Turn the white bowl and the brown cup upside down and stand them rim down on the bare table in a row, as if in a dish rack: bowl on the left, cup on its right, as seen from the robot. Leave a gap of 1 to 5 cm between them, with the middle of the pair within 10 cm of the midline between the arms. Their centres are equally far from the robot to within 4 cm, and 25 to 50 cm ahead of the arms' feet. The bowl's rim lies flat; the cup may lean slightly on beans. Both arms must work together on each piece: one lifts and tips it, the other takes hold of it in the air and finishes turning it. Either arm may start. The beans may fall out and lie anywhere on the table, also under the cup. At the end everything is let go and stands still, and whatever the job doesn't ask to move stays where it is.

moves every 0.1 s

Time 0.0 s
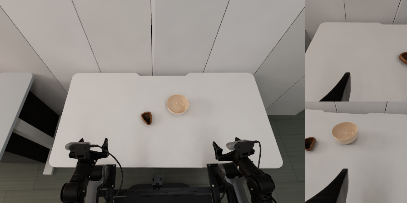C562 R578692302481554582598503520100 L434688303500547588600498502100

R495500508498495498500
R489500516496490497500
R482500526494485494500
R477500532494482493500
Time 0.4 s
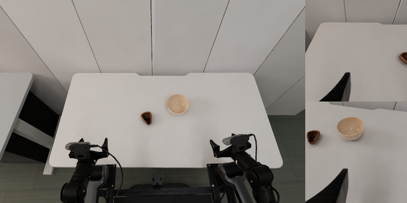C562 R575693307475560576595500531100 L434688303500547588600498502100

R473501534494481492500
R470501534495480492500
R468502533496480491460
R467503532496481491460
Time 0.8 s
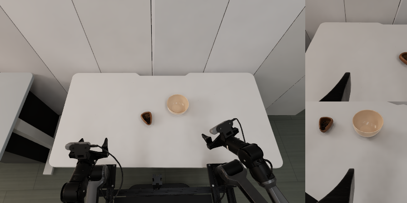C562 R564695316465570563585496553075 L434688303500547588600498502100

R467505531497482490460
R468506531498482489462
R467508530498482489475
R466509530499482489491
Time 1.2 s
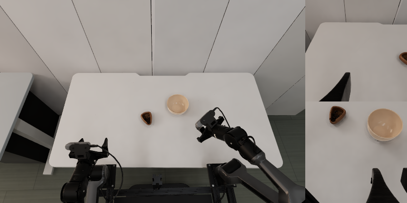C562 R553699325462577550572490569028 L434688303500547588600498502100

R477505521500488493500
R476506520500488494500
R473510522499486492500
R478506519500489494500
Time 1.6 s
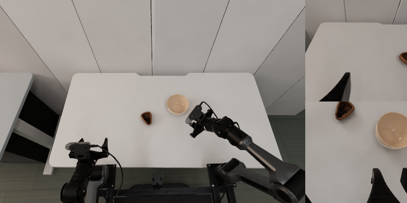C562 R545703330463582543559486579028 L434688303500547588600498502100

R475508519500488494500
R471511521499487494500
R476508518500490495500
R474509518500489495500
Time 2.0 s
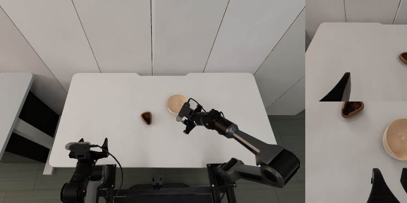C562 R538707335464586536548484586028 L434688303500547588600498502100

R471512520500488494500
R476510518500489495500
R475512519500489495500
R471514521499487494500
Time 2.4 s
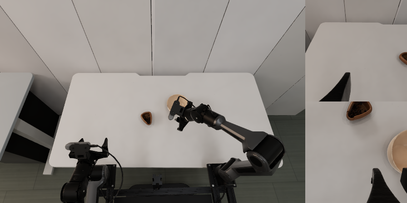C562 R529711341466589530536483592028 L434688303500547588600498502100

R471515521499487494500
R470517520499487494500
R470519519498486494500
R469520519497486493500
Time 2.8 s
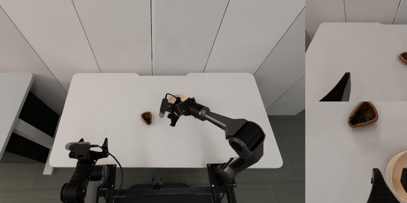C562 R519717348468592524520481596028 L434688303500547588600498502100

R469521520497485493500
R469522520497485493500
R470523519498485494500
R470523518498485494500
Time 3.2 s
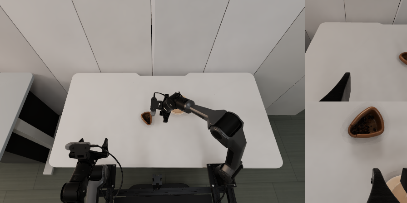C562 R509725355472594517503483598028 L434688303500547588600498502100

R470524518498485494500
R471523518497485494500
R472524517497485494500
R475522514498486495500
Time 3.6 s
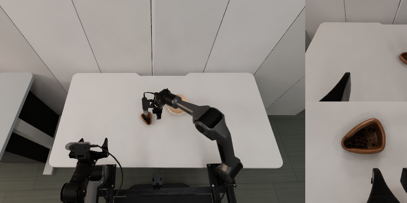C562 R499733361475596511486485598028 L434688303500547588600498502100

R479520511498487496500
R483516509498489497500
R486513507498491497500
R489510505498492498500
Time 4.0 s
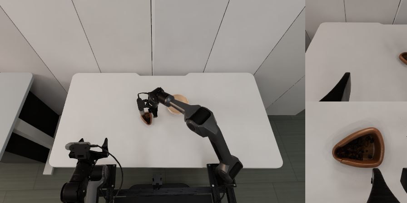C562 R493739365477597507474487596028 L434688303500547588600498502100

R490509503499493498500
R492507502499494498500
R493507501499495499500
R494506502499495499500
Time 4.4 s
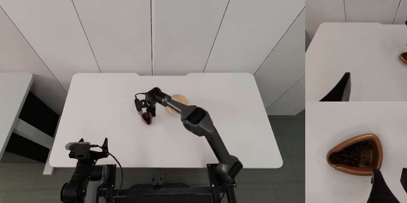C562 R490742366478597506468487594028 L434688303500547588600498502100

R494506502499495499500
R494506502498496498500
R496504501499497499500
R498502499
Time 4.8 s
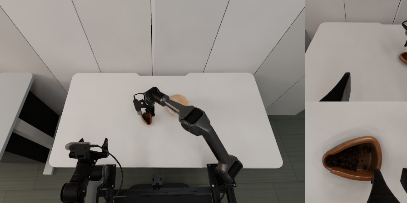C562 R488743367479598504465488593028 L434688303500547588600498502100

hold
hold
hold
R495508498
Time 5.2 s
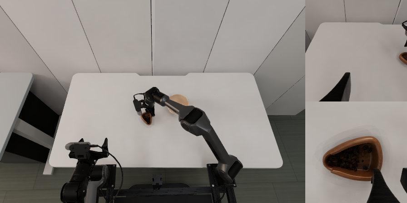C562 R488744367479598504464488593028 L434688303500547588600498502100

R492514498
R493513498
R494513499
R495511502
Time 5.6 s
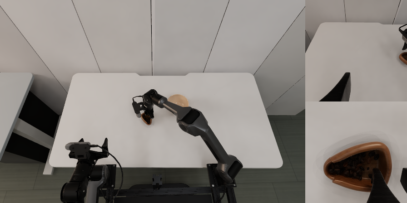C562 R487749365481598502463490592028 L434688303500547588600498502100

R495510503
R495509503
R495507503
R496507503
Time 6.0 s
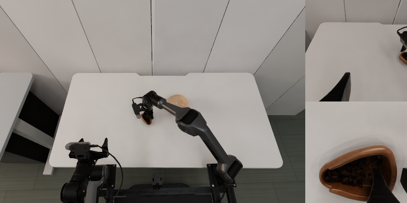C562 R486752365481598502463490592028 L434688303500547588600498502100

R496507503
R496508503
R497505503
R497502503
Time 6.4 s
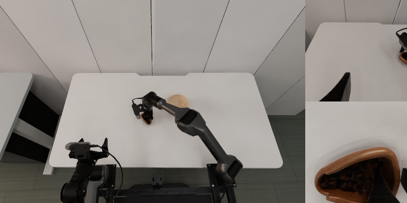C562 R486754365481598503463490592028 L434688303500547588600498502100

R498501502
R498501502500501501471
R498501502500501501471
R498501502500501501486
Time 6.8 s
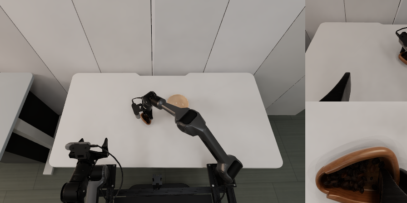C562 R485753366480598503463489592012 L434688303500547588600498502100

R500503500500501500488
R500503500500501500488
R500503500500501500488
R500502500
R500502500
R500502500
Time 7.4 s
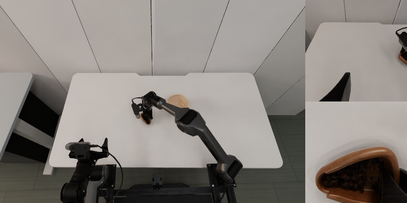C562 R485753366480598503463489592012 L434688303500547588600498502100

R500502500
hold
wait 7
R500490500 L502501505496498495500
R500479500 L505503510493497491500
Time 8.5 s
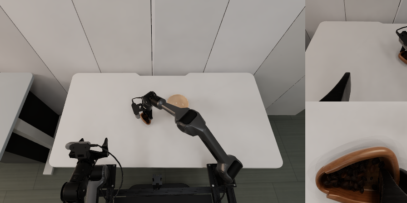C562 R485753366479598504464489593012 L434689304500550587600496503100

R500471501498502502490 L508504516490495486500
R500464503496504504490 L510501519490494482500
R499463508494509509490 L510499521490494481500
R498464513493513513490 L510497521491494481500
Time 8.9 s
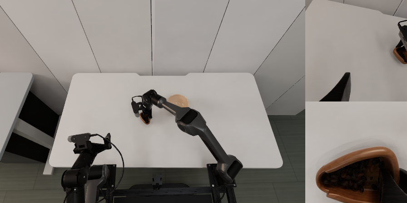C562 R484750366476597500469493595012 L437692309504562578597479511100

R499469517492515514490 L510498522491493482492
R499471518491516515490 L510499523491493482492
R499473517490515515490 L511499524490492482500
R500478515489515515490 L511499526490492481500
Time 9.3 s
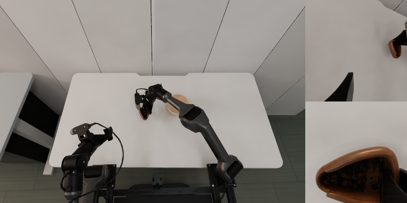C562 R484746371461592496488499599012 L440694316511571570590463523093

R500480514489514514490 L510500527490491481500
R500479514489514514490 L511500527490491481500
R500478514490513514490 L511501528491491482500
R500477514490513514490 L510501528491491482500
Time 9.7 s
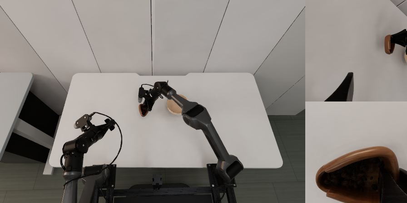C562 R484746376449586493505511599012 L443697323520577561578450537093

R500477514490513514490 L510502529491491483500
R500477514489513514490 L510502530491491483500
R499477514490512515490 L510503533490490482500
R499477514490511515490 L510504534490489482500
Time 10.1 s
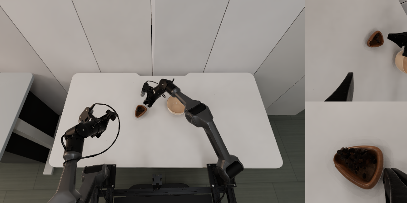C562 R485744380437577492519525595000 L446700332530580552564442551093

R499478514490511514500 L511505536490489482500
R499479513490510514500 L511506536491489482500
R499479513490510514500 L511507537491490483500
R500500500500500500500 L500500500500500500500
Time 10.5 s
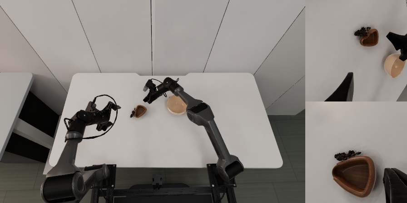C562 R484744384428569493528538588000 L449704341539580546548440564093

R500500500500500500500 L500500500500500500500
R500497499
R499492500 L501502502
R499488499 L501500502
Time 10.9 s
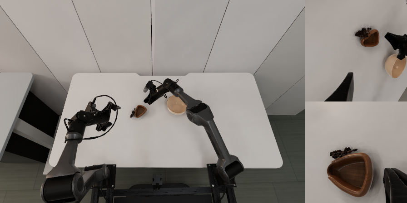C562 R485747383429570493529538588000 L449704340538580546549440563093

R499486500 L501499502
R499486500 L501499502
R499486500 L501499502
R499487500 L501499502
R499488500 L501499501
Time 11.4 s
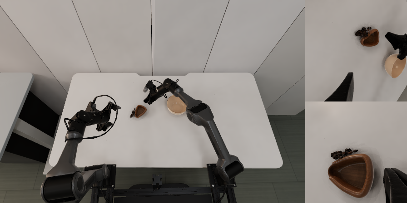C562 R485746384429570493529538588000 L449704341539580546548440564093

R499489500
R499493499
R500497500
hold
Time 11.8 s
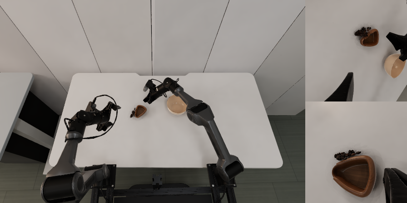C562 R484744383428569493528538588000 L449704341539580546548440564093

hold
hold
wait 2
R499498499502502497500
R499496499504503495500
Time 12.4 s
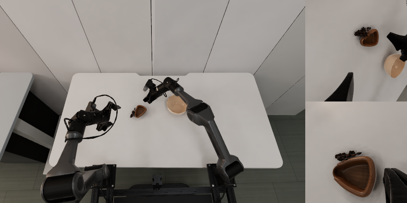C562 R484743383428569493528537589000 L449704341539580546548440564093

R498493497506504493527
R497492495508504492527
R496494492508503491517
R497496491508503491500
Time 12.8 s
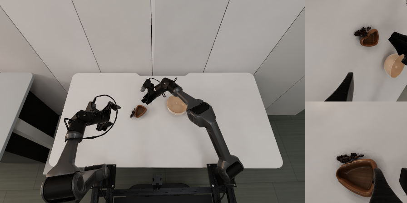C562 R483738381433574501532528591025 L449704341539580546548440564093

R500503491509504490500
R502509492509505489500
R503514494510506490500
R504515495509506491500
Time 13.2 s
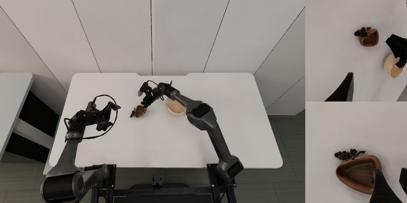C562 R483739378441580511538515591025 L449704341539580546548440564093

R504514497508505493500
R503510499506503495500
R503509499506503495500
R504509498507503495500
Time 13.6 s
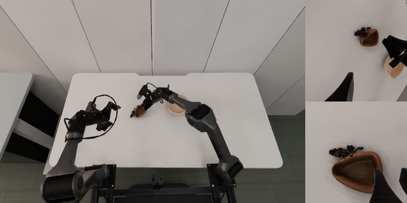C562 R483742377445582518541508591025 L449704341539580546548440564093

R504510498507503495500
R503509498506503496500
R502506499505502497500
R502504500503501498500
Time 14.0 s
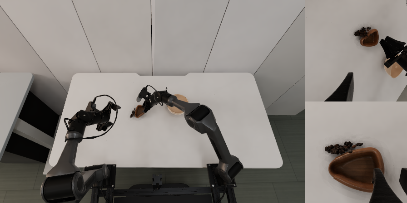C562 R484744376449583523543502590025 L449704341539580546548440564093

R502503501
R502502501
R502502501
R502502501
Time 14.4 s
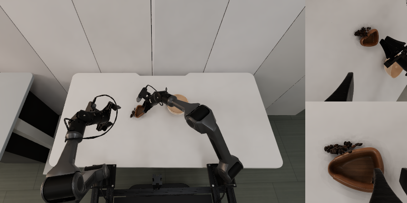C562 R484744376449583523543501590025 L449704341539580546548440564093

R501502500
hold
hold
hold
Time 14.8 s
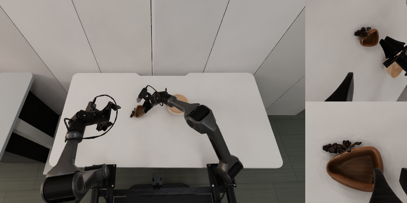C562 R484745376450583524543500590025 L449704341539580546548440564093

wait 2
R497507501500502500500
R494513502500503500500
R494513502
R494515502
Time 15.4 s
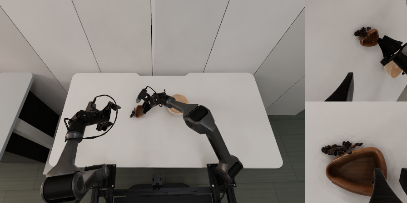C562 R483747376450583525546500589025 L449704341539580546548440564093

R494514504
R494512505501501501500
R495511504
R495509503
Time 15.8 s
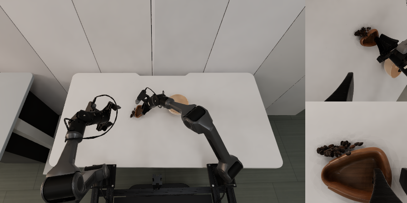C562 R482751377451583526546499589025 L449704341539580546548440564093

R495509503
R495509504
R495509504
R495507503
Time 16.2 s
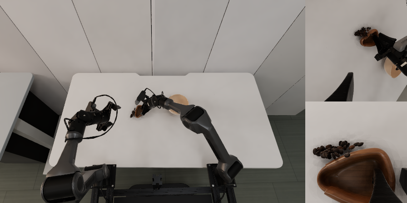C562 R481753377451583527546499589025 L449704341539580546548440564093

R496505502
R497503502
R497502502500500501474
R497502502500500501474
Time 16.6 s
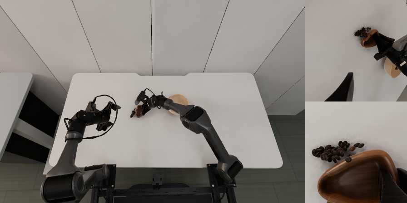C562 R481754377451583527546499589012 L449704341539580546548440564093

R497502502500500501488
R498502501499501500488
R499502500499501500488
hold
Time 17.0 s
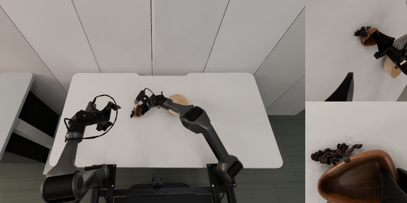C562 R480754378450582527547499588012 L449704341539580546548440564093

R501502498
R501502499
R501502499
R501501499
R501502499
R501501499
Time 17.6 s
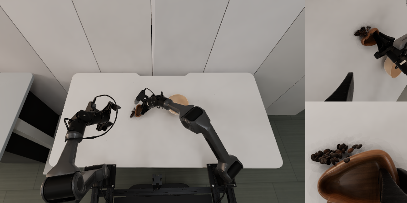C562 R480754378450582527547500588012 L449704341539580546548440564093

R501501499
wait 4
R501489499 L502502502502504501500
R501477499 L504503505503509502500
R504470500498502502490 L506506507505513503500
R505462503498504504490 L507507508506515503500
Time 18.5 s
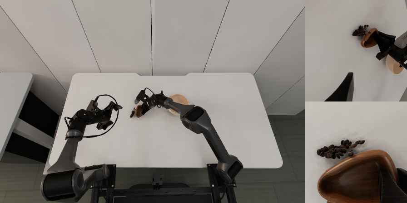C562 R481750376452584524547502588012 L451705342542579545556439556093

R509466505495508508490 L508508509507517504500
R513474505492512509490 L509508510508518504500
R515482504488514511490 L509509511509519504500
R513485502486515512490 L510509512510519503500
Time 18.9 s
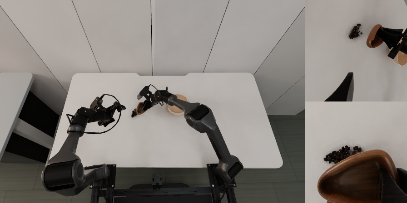C562 R485745377448583521555514582012 L454708345548577542568437537093

R510485500485514512490 L510509512510519503500
R507485500485513512490 L510509511510519503500
R504485499486512512490 L510510511510518503500
R503485498486512512490 L510510510510518502500
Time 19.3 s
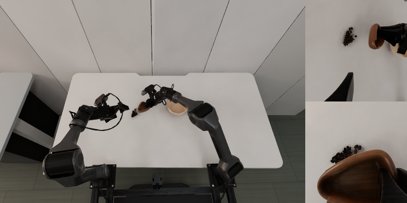C562 R488744376443581513563533570012 L457711349554574540576437515093

R501485498486512512490 L510510510510517502500
R500484498485511512490 L510510509510517502500
R499484497485511512490 L511510509509517502500
R498484497485510512490 L512510508509518501500
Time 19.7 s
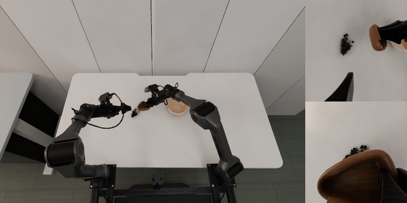C562 R488742375436577507566550555012 L459714353558572538579439493093

R497485497485510512490 L513510508509518501500
R497486497484509513490 L513510507510518501500
R496487497484509513490 L513510507510518501500
R495488497484509513490 L513510507510518501500
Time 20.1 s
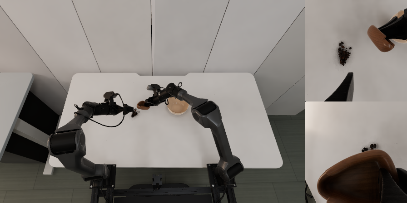C562 R487739373428570500564566539012 L462718356563569534577444471093

R494487497484509513490 L514510507510518500500
R494487497484508513490 L514510506511519500500
R494488496483508513490 L514510506511519500500
R494489496482508514490 L514509506511519500500
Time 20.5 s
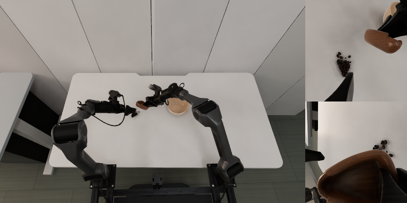C562 R485738371421561494559579520012 L465722359568567529570450450093

R494490495482508514490 L514509506511519500500
R494491495482508514490 L514509505511519500500
R494496493483508513490 L512508504510518500500
R495499493484508511490 L511507502508515500500
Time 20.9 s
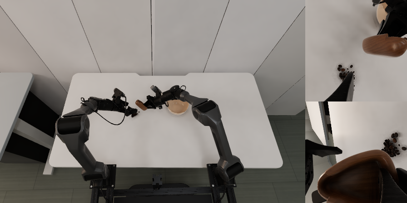C562 R484737368414549490550587499012 L468725362572565524560459431093

R497499495488506508490 L508504500505510499500
R498499497492505506490 L506503497502506499500
R499499498494505505490 L504502496500504499500
R499500498495505504490 L504501496
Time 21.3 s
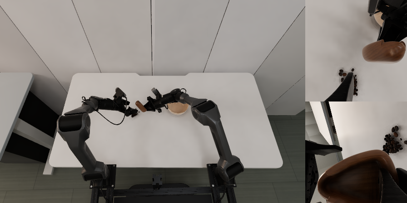C562 R483739366411545490546588488012 L469726363573564523556462426093

R499501498495504504490 L504500496
R498501498495504504490 L504500496
R498500498496503503490 L503501496
R499497499498502503490 L502501497
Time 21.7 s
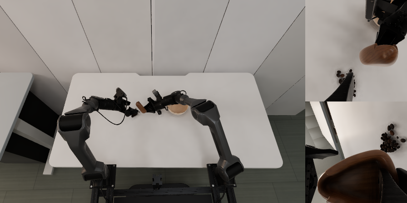C562 R483742365410543490544588482012 L470725362574563521555461426092

R499495500499501503490 L501501498
R499494501
R499494500
R499494501
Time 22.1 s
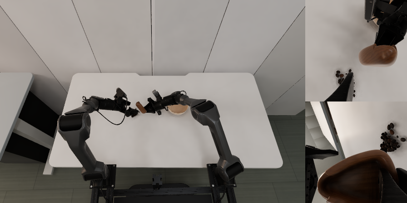C562 R483742365410542490544588482012 L470725362574563521554461426092

R499495501
R499495501
R500497501
R500498500
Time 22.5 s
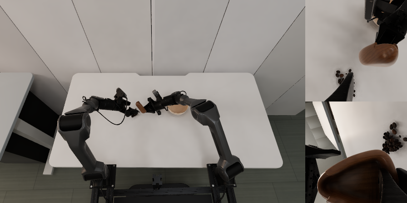C562 R482741365409541490542589481012 L470725362574563521554461426092

R500498500
R500498501
R500498501
R500498501
R500498501
hold
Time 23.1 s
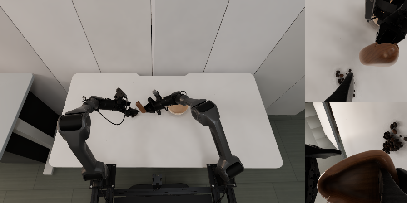C562 R482741365409541490542589481012 L470725362574563521554461426092

hold
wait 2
L506508502501501501500
L513515504503502502500
L518520506505502502500
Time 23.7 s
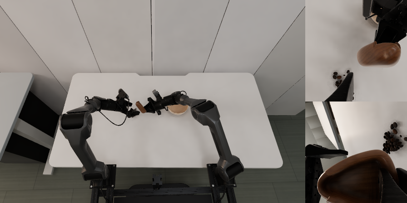C562 R482741365409541490542589481012 L473729361575564519552462424092

L517520509505501502500
L514517509504500502500
L511514508503499501500
L509510508503499501500
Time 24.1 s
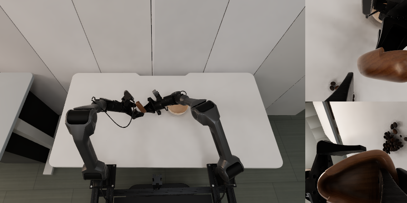C562 R482741365409541490542589481012 L478734362574564519551465421092

L507508509503498501500
L506506509502498501500
L505505509
L504504509
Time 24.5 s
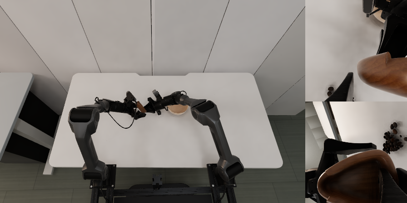C562 R482741365409541490542589481012 L481737363574565519551465421092

L504503509502498500500
L504503509502498500500
L503502508503498500500
L501500508503498501500
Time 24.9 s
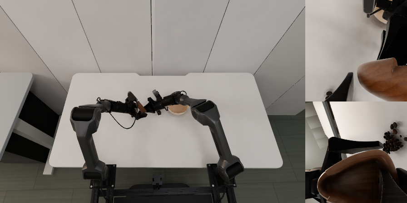C562 R482741365409541491542589481012 L482738363574564519551465421092

L499499508502498501460
L499499506501498501460
L499498506501498500460
L501498503501499499460
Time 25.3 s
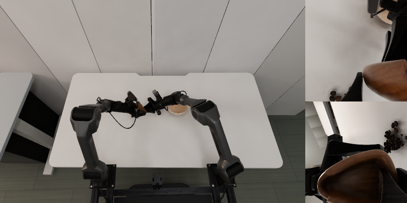C562 R482740365409541490542589481012 L482739365573565520552466421070

L501498503501500499460
L501498503501500500460
L501498502
L500498502
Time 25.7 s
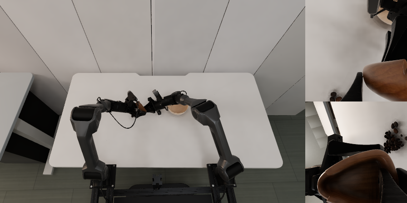C562 R483740365409541490542589481012 L482739365573565521552467421070

L500498502
L500499501
hold
R500501500500501499521
R500501500500501499521
R500501500500501499515
R500501498
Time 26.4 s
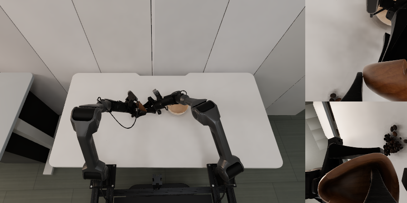C562 R483740366409542492542589481031 L482739365573565521552467421070

R501501498
R501501498
R501501498
R509497501
R517492505
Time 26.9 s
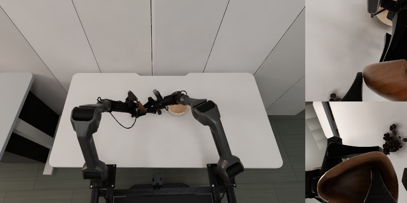C562 R484740366409542492542588481032 L482739365573565521552467421070

R522481507
R525474507
R527473505503498497500 L504501498495498499490
R528476503506497494500 L510502495491496498490
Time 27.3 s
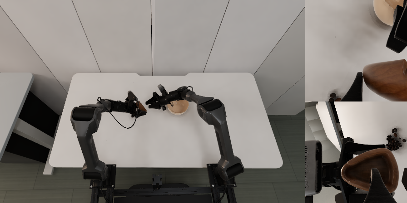C562 R491731370410542494543589483032 L482738365573565521553465422070

R535485503509497489500 L514502492486493498490
R540492504511497486500 L517503489483492497490
R544498506513498484500 L516504489481490497490
R545501508514499483500 L515504490481490497490
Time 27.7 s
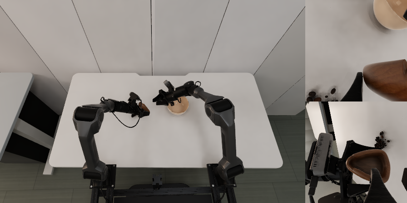C562 R503726372416554498554584495032 L487739362574565516558450435070

R544502507514500484500 L514504490481489498490
R542502507514499484500 L513504490481489498490
R541502506513499485506 L512505491481489498490
R539502506513499485506 L512505491481489498490
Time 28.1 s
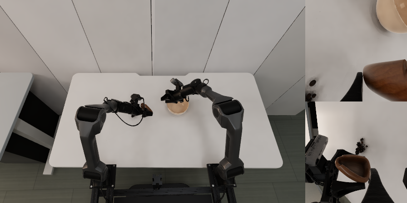C562 R515725374425566507566575507036 L491739360574566512563437455070

R539502506514499486500 L511505491480489498490
R539503506514499485500 L512505490480489498490
R541505506515499484500 L512505490479488498490
R542506506516499483500 L512505489479488498490
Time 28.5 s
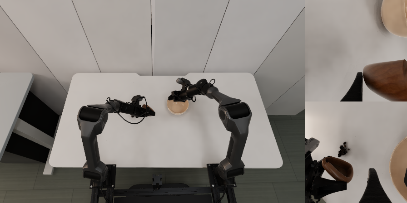C562 R527725375435574517576563519037 L495740357575566509566428479070

R542508507517499483500 L512505490479488498490
R541510507517498482500 L512504490479489499490
R538511508517498482500 L512504491480489499490
R534512508516498483500 L512504491480489499490
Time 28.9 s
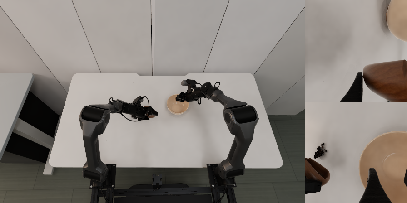C562 R538727376447579529584545530037 L498740355575566505565425505070

R531512507514499483500 L511505490481490499490
R529512507513499484500 L511505490481490499490
R528512507513499484500 L511504490481490499490
R527513507513498483500 L512504490480490499490
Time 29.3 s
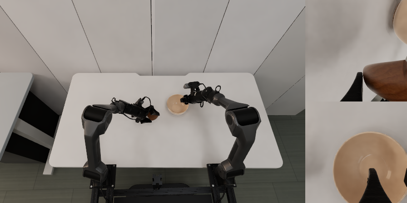C562 R546731378459582540589527536037 L501741353576565502562427528070

R526512507512498483500 L512503491480490499490
R523510507511499484500 L513503490480490499490
R516506505507499489500 L513503490480490500490
R508502504504499493500 L513503489480490500490
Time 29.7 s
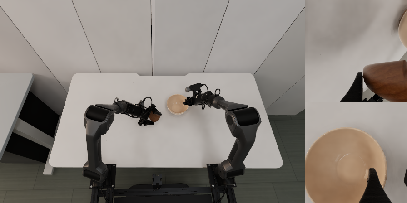C562 R553734379470582548592511538037 L504741352576565499556435551070

R503500502502499497500 L514504490480490500490
R502500502502499498500 L513504490480491500490
R502500502 L514504490480491500490
R502500502 L515504489479490500490
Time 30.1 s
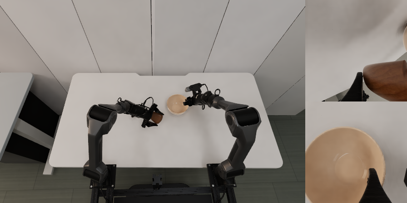C562 R553734379471582549591509540037 L508742350577564496548447570070

R502500502 L516505488478490500490
L517505489478490500490
L517504490478490500490
L518504490478490500490
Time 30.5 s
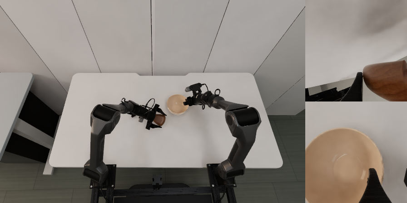C562 R554734380472582550591508540037 L513743348578562491538465586070

L519505490478491501490
L519505490478491501490
L518505491480492501490
L516506491483494501490
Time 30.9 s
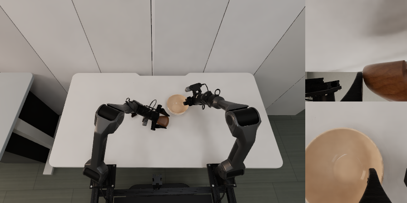C562 R554734380471582550591508540037 L519744347579560488527484595070

L514506491486495501490
L510505492490497500490
L508506493492498500490
L508506494493499500490
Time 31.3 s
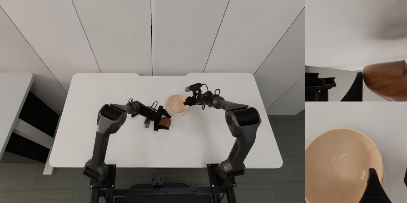C562 R554734380471582550591508540037 L522746346579560486523494597070

L508507494492499500490
L508508494492499500490
L506507494494499500490
L504504494496500500490
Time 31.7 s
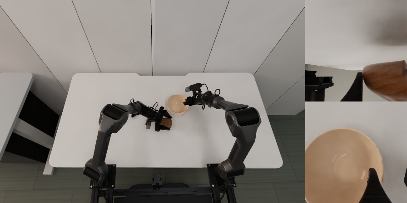C562 R554734380471582550591508540037 L523747346579559484521499598070

L503502495
L503502495
L502502496
L502502496
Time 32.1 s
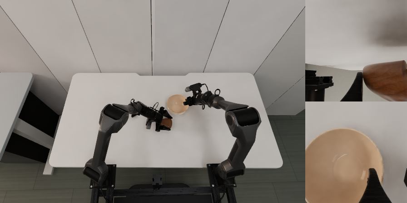C562 R554734380471582550591508540037 L524748345579559484521500598070

L502501496
L501501497
hold
hold
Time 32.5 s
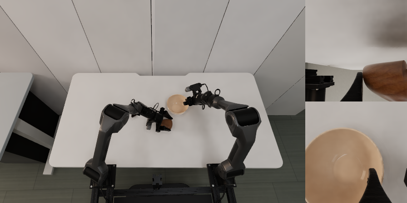C562 R554734380471582550591508540037 L524748345579559482521501598070

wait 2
L500505500
L500509500
L500512500
L500510501
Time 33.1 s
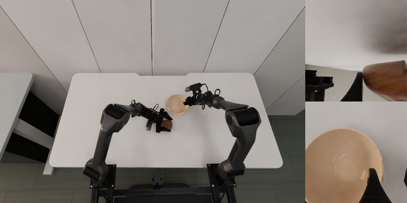C562 R554734380471582550591508540037 L524751344579559482520503598070

L500509501
L500509501
L500509501
L500509502
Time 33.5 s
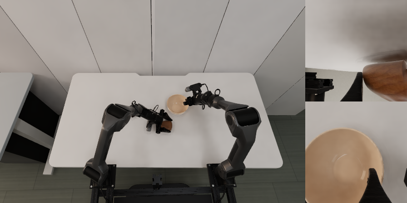C562 R554734380471582550591508540037 L524754344579558482520503598070

L500506502
L499503502
L499502501
L499502501
L499502501
L499502501
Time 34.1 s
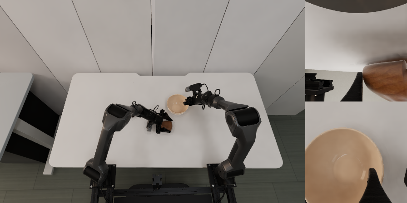C562 R554734380471582550591508540037 L524754344579558482521502598070

L499502501
L499502501
L499502501
L499502501
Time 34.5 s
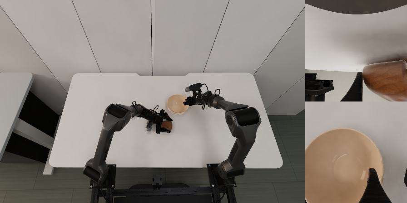C562 R554734380471582550591508540037 L524754344579558482521502598070

hold
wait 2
L499501501500500500515
L499501501500500500515
L499501500500499500512
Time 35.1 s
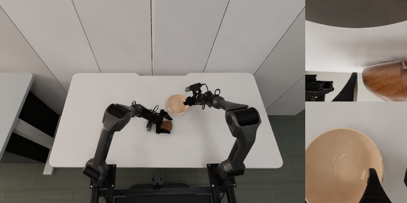C562 R554734380471582550591508540037 L524755345579559482521501598083

hold
L500498499
L500498498
L499497498
L499496498
L495486499
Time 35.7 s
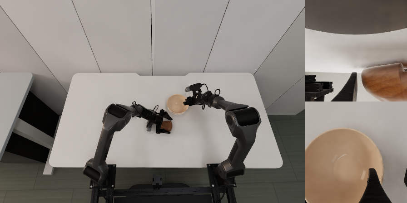C562 R554734380471582550591508540037 L524755345579559483521501598083

L491475500
L487465502
L484460501
L488472498
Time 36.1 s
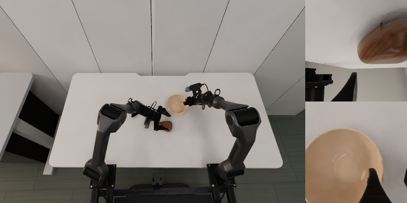C562 R554734380471582550591508540037 L521745347580558485519499598083

L493486496
L497495495
L498498494
L499498495
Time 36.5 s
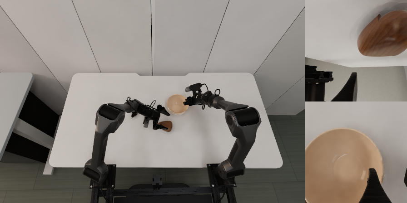C562 R554734380471582550591508540037 L520743347580558484520500598083

L499497495
L499497496
L499498498
hold
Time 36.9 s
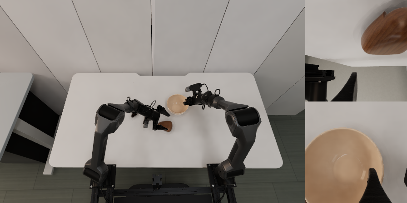C562 R554734380471582550591508540037 L520742346580558483521501598083

hold
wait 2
R496508506
R494514510
R494511511
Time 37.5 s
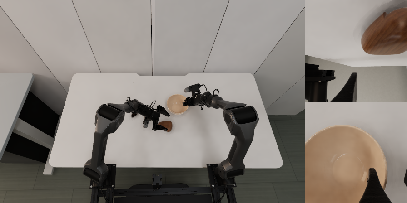C562 R553738380472583548592508539037 L519742346580558483521501598083

R495509511
R496508511
R497508510
R497507509
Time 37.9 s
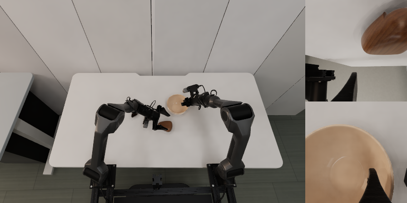C562 R552742382472583549592508539037 L519742346580558483521501598083

R497505509
R497504508
R498504508
R498504507
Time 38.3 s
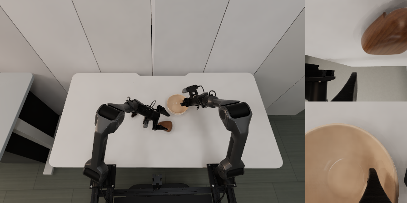C562 R551745383472583549592508539037 L519742346580558483521501598083

R498503507
R498500506
R498498505
R499497505501500500462
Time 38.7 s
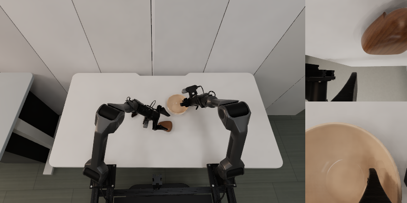C562 R551746384472583549592508539030 L519742346580558483521501598083

R499497504501500500462
R499497504501500500478
R499497504501499500491
R499497504501499500492
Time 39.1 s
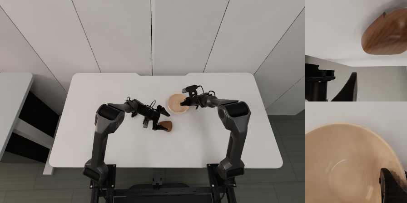C562 R551746385472582549592508539009 L519742346580558483521501598083

R499498502501500500492
hold
hold
hold
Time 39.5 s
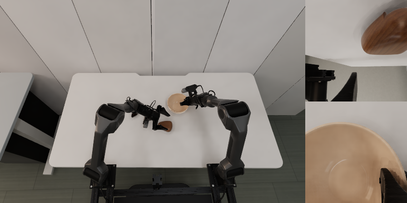C562 R551745385472582550592508539009 L519742346580558483521501598083

hold
L499488509504500500500
L497477518508499499500
L496467524511499498500
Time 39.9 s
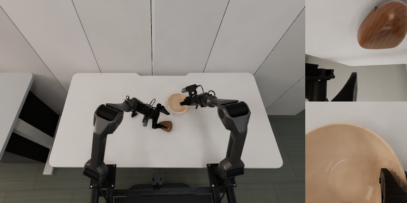C562 R551745385472582550592508539009 L519738348580558485521497598083

L495463528513498498500
L495468524511498499500
R500488499 L491464524513498499516
R500476499 L487459525515498499516
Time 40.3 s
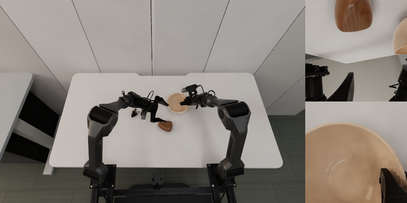C562 R551744385472582550592508538009 L516726355581558493519484597095

R497473496498500502492 L483457524516498499508
R493474494496500503492 L481459522516498499500
R492481493495499504492 L484469516513498500500
R487488486491501507492 L481471512514499500500
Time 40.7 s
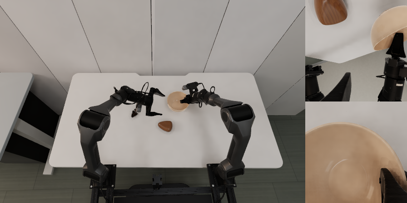C562 R549738383470584546592513537009 L510713361582557504517470594099

R483494479488502509492 L476471508515500501500
R485496483490502508492 L479479505512500501500
R483496480488502508492 L475483500512500502500
R482497476486502509492 L470485494513501503500
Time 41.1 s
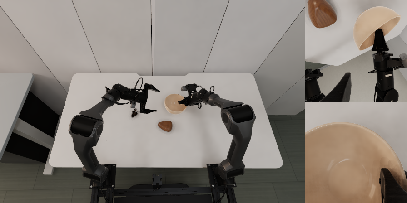C562 R545737376464586536592525531009 L502705362581557512517457589099

R485496480488502508492 L475489494511501502500
R483495477487503509492 L473493489510502503500
R481495473486503510492 L471498483510504503500
R478494468483504511492 L469504475510505503500
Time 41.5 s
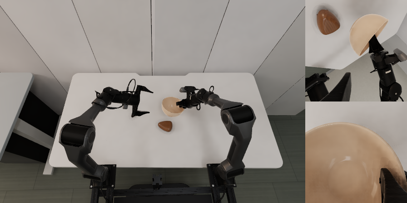C562 R539736369457587525590537524009 L493702357580558517520448583099

R477496463481505512492 L470510472509505503500
R484497472485503508492 L481509480506504502500
R485497473486503508492 L486512480504504501500
R483496471484503509492 L486516476503504501500
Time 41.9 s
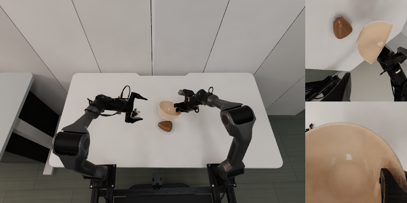C562 R534736361451586513587548513009 L485705348579559517525444579099

R486497476487503507492 L490513481502503500500
R484497474486503508492 L492515480500503500500
R483497471484503508492 L494518478499503499500
R480497467482504510492 L495522476498503499500
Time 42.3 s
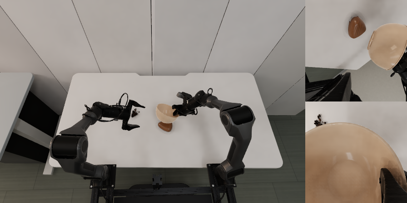C562 R529735354444583503583556502009 L482711340579560513529446579099

R478497465480504510492 L497522478497503499500
R478498466480504510492 L499513487
R479500467480504510492 L500507495
R480503468480504510492 L501503500
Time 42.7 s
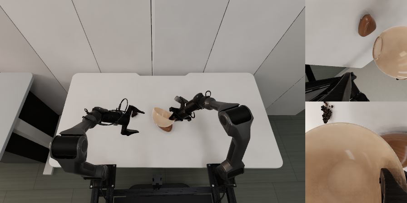C562 R523734345436576491577563487009 L481715335579560510531447579099

R480504469480505510492 L501503501
R480505471480505509492 L501503500
R480505473480505509492 L501503500
R486504480485503506492 L501502500
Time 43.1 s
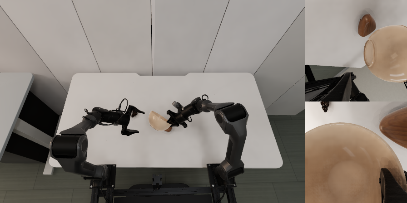C562 R517736338429569482570565470009 L482715336580560510530446579099

R489505482486503505492
R490506483487503505492
R490506482487503505492
R492504484489502504492
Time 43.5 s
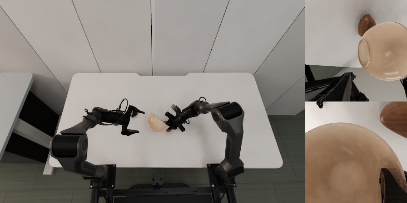C562 R514738335426564478567563460009 L482715336580560510530447579099

R493503487491501503492
R494504488491501503492
R495504487491501503492
R495504487491501503492
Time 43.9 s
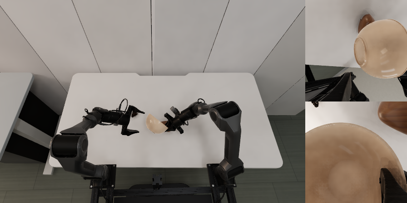C562 R512740333425562476565562455009 L482715336580560510530447579099

R494504487491501503492
R495502489492501503492
R497500490494500502492
R499498491495500502492
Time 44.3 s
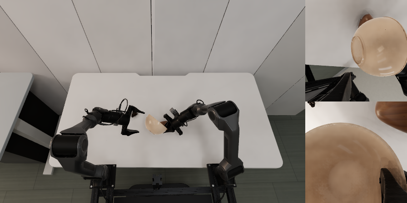C562 R511741332424560475564560452009 L482715336580560510530447579099

R499498491495499502492
R499498492496499502492
R499498492496499502492
R500499494497500501492
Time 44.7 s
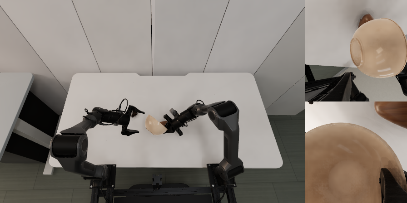C562 R511741331424559474563560451009 L482715336580560510530447579099

R500500496
hold
hold
hold
L509506503501501499500
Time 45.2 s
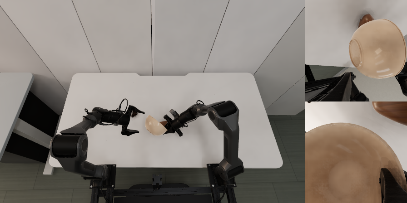C562 R511741330423558473563560450009 L482715336580559510530447579099

L516511504502502499500
L516512505
L514511506
L512511505
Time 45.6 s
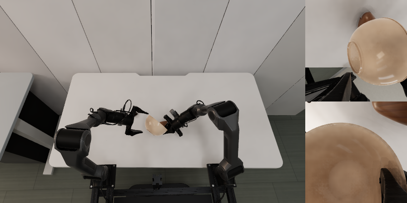C562 R511741330423558473563559450009 L487719336581558509531446578099

L512510505
L510508505502500501500
L508507504
L505505504
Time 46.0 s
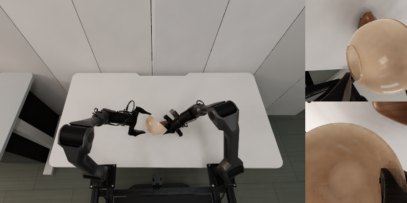C562 R511741330423558473563559450009 L490721337581558508531446578099

L505504504
L506505504
L507505504
L505505504
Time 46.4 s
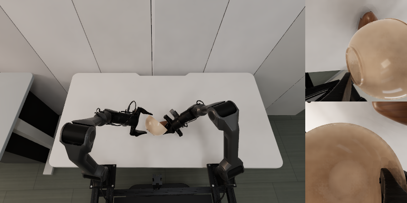C562 R511741330423558473563559450009 L492723337581558508531446578099

L503503504
L501501504
L501501504501500501460
L500501504501500501460
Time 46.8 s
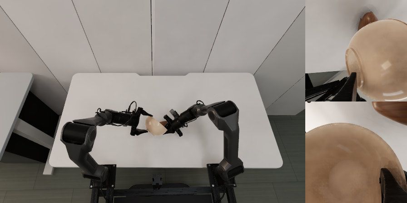C562 R511741330424558473563559450009 L493723337581558509531446578083

L500500504502500501460
L500500503502500501460
L500500503501500501460
L500500503501500501460
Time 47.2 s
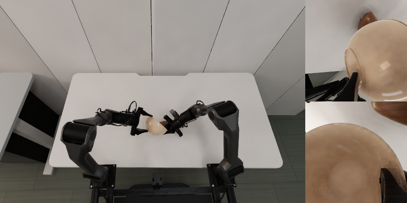C562 R511741330424559473563559450009 L493723337581558509531446578081

L500500503
L500500502
hold
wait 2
R500499499500499501524
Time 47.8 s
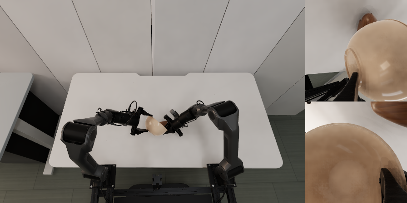C562 R511741330423559473563559450012 L493724338580559509531445578081

R500499499500499501524
R500499499500499500516
L501499497
L501499497
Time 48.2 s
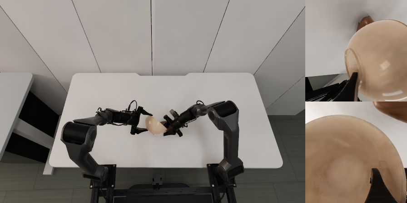C562 R511741329423558472563559450031 L492724339580559510531445577081

L501499497
L501499497
R510496508 L501499497
R519490514 L500499497
R527484519502500499500 L499500497495497499490
R530480521503499499500 L497500497490494499490
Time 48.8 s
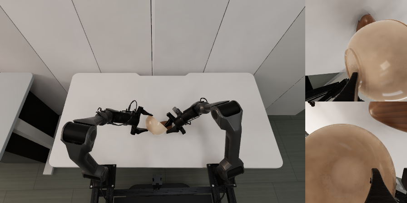C562 R517738333424559473563559450031 L493723338580559509530446578081

R528480517506497498500 L495500496484490499490
R526480513509496496500 L493501496481488498490
R523482508511495494500 L492501496480486498490
R521483507512495493500 L492501496480486498490
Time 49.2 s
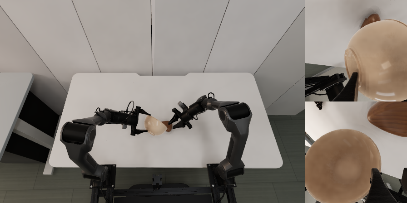C562 R524732337428564475568561459031 L491724338581558509518461590081

R519485505512495493500 L493501497479486498490
R519487505512495492500 L493501497480486498490
R519490504512496492500 L493501497480487498490
R518492502511496492500 L492502497480487498490
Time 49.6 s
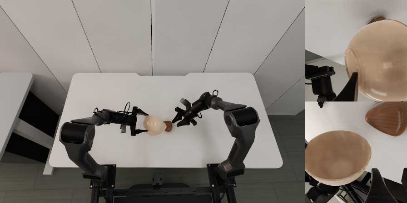C562 R530727338434572479575560472031 L489724338581558509503481598081

R518493500511496491500 L492503498480487498490
R518494498510496491500 L492504498479487499490
R520493496511496490500 L493505497479487499490
R522492494512495489500 L493505498480487498490
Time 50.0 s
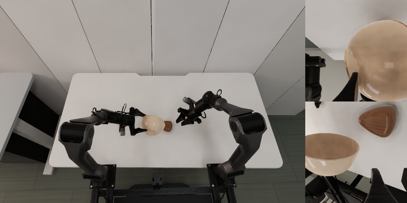C562 R535723337442580484581556484031 L487724338581557509489501599081

R523492493512495489500 L493505499480487498490
R523493493512496489500 L493506499480487498490
R515497496508498492500 L493506498480487498490
R508500499504500496500 L493506498481487498490
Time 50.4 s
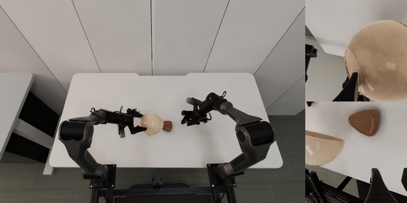C562 R541720335450586491587549494031 L485725338582557509475520595081

R503502501 L493506498481487498490
R502502502 L493507498480487498490
R501501502 L493507499480488498490
R501501501 L493507499481488497490
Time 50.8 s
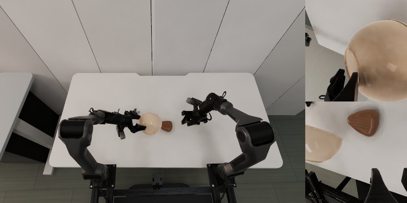C562 R541721335451587491587549494031 L483727339582556510464539585081

L493507499481488497490
L493506500481487497490
L493507501480486497490
L493508501479486497490
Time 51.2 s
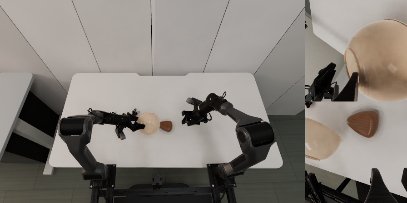C562 R542721335451587492587549494031 L480729339583555510455555570081

L493508501479486497490
L493508501479486497490
L493508502479486496490
L493508502479485496490
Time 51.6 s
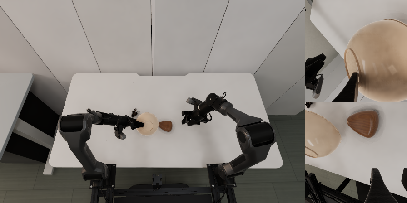C562 R542721335451587492587549494031 L478732340583554511448569550081

L493508503480485496490
L493508503480485496490
L493508504480485496490
L493508504480485496490
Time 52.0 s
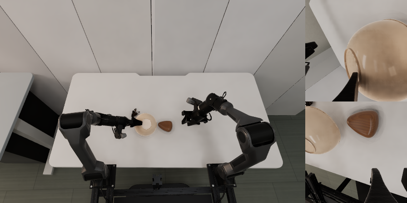C562 R542721335451587492587549494031 L476735341583554512445579527081

L493508504481485496490
L493508504481485496490
L493508504482486496490
L494509504482486496490
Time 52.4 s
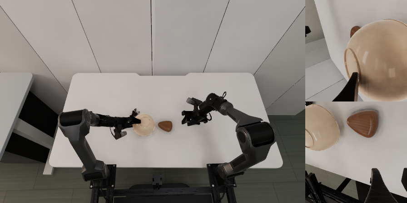C562 R542721335451587492587549494031 L473738341583553514446584504081

L495513503486489496490
L497515503490492497490
L498515503494494498490
L498511503496495499490
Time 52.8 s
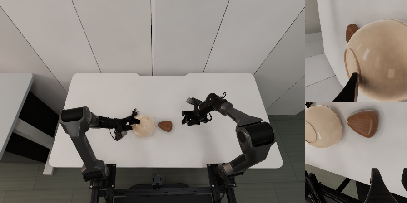C562 R542721335451587492587549494031 L473743341584552515448585491081

L498509504498497499490
L498509503
L499509503
L499509503
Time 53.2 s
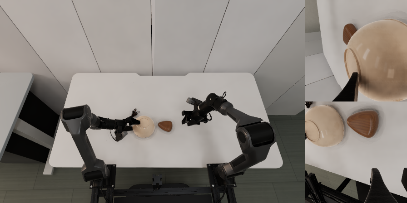C562 R542721335451587492587549494031 L473746341584552515449585490081

L499509504
L498508504
L498505504
L498503503
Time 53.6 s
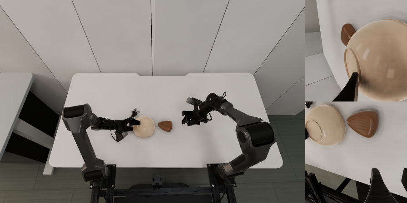C562 R542721335451587492587549494031 L473747341585551515449586491081

L498502503
L498502503
L498502503
L498502503
L498502502
L498502502
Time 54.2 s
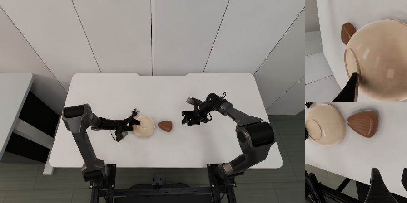C562 R542721335451587492587549494031 L473747342584551515450586490081

L498502501
L499502501
L499502501
L499502500
L499502500
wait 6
L496501500
L493500500
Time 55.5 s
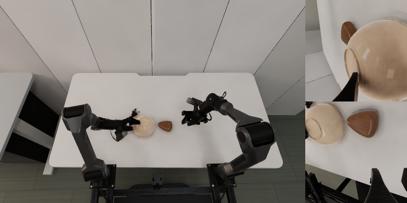C562 R542721335451587492587549494031 L472747342584551516450586489081

L492501500
L492501499
L495500498500501501514
L496500497500502501512
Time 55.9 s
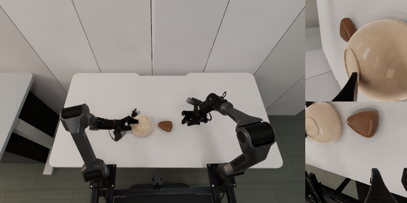C562 R542721335451587492587549494031 L470747343584551518450586487087

L496499496500502501509
L495498495
L491494494
L487490493501503501500
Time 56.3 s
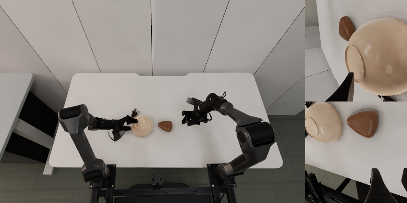C562 R542721335451587492587549494031 L467747343583552518450585486091

L482482492501503501500
L481472491502504499500
L484467492503504498508
L488466493504505497508
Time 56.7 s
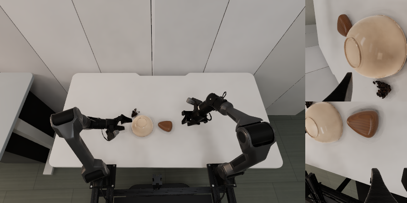C562 R542721335451587492587549494031 L459742342581555520447584486097

L496473494503505497500
L502481494502505497500
L505487493502505497500
L506488494502504497500
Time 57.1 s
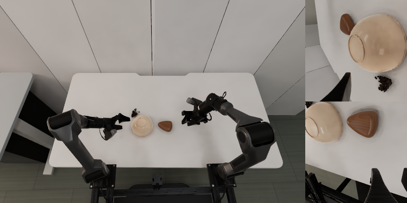C562 R542721335451587492587549494031 L458739342581555520447584486099

L506488494502504497500
L506489494502505497500
L505492494501504497500
L504495496501503498500
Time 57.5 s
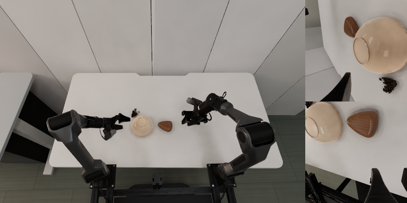C562 R542721335451587492587549494031 L459737341583553518448585489099

L502497498
L501499499
hold
hold
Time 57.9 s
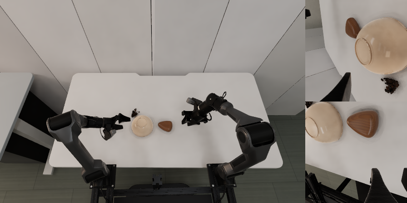C562 R542721335451587492587549494031 L459736341583552518449585490099

hold
hold
hold
hold
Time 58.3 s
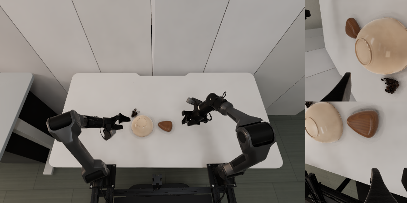C562 R542721335451587492587549494031 L459736341583552518449585490099

hold
hold
hold
hold
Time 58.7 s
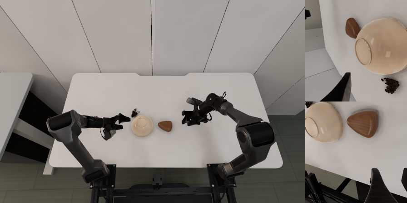C562 R542721335451587492587549494031 L459736341583552518449585490099

hold
hold
hold
hold
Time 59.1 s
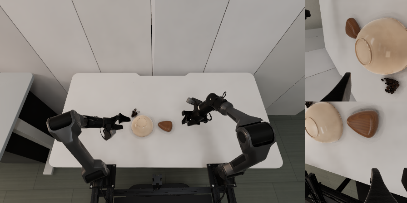C562 R542721335451587492587549494031 L459736341583552518449585490099

done
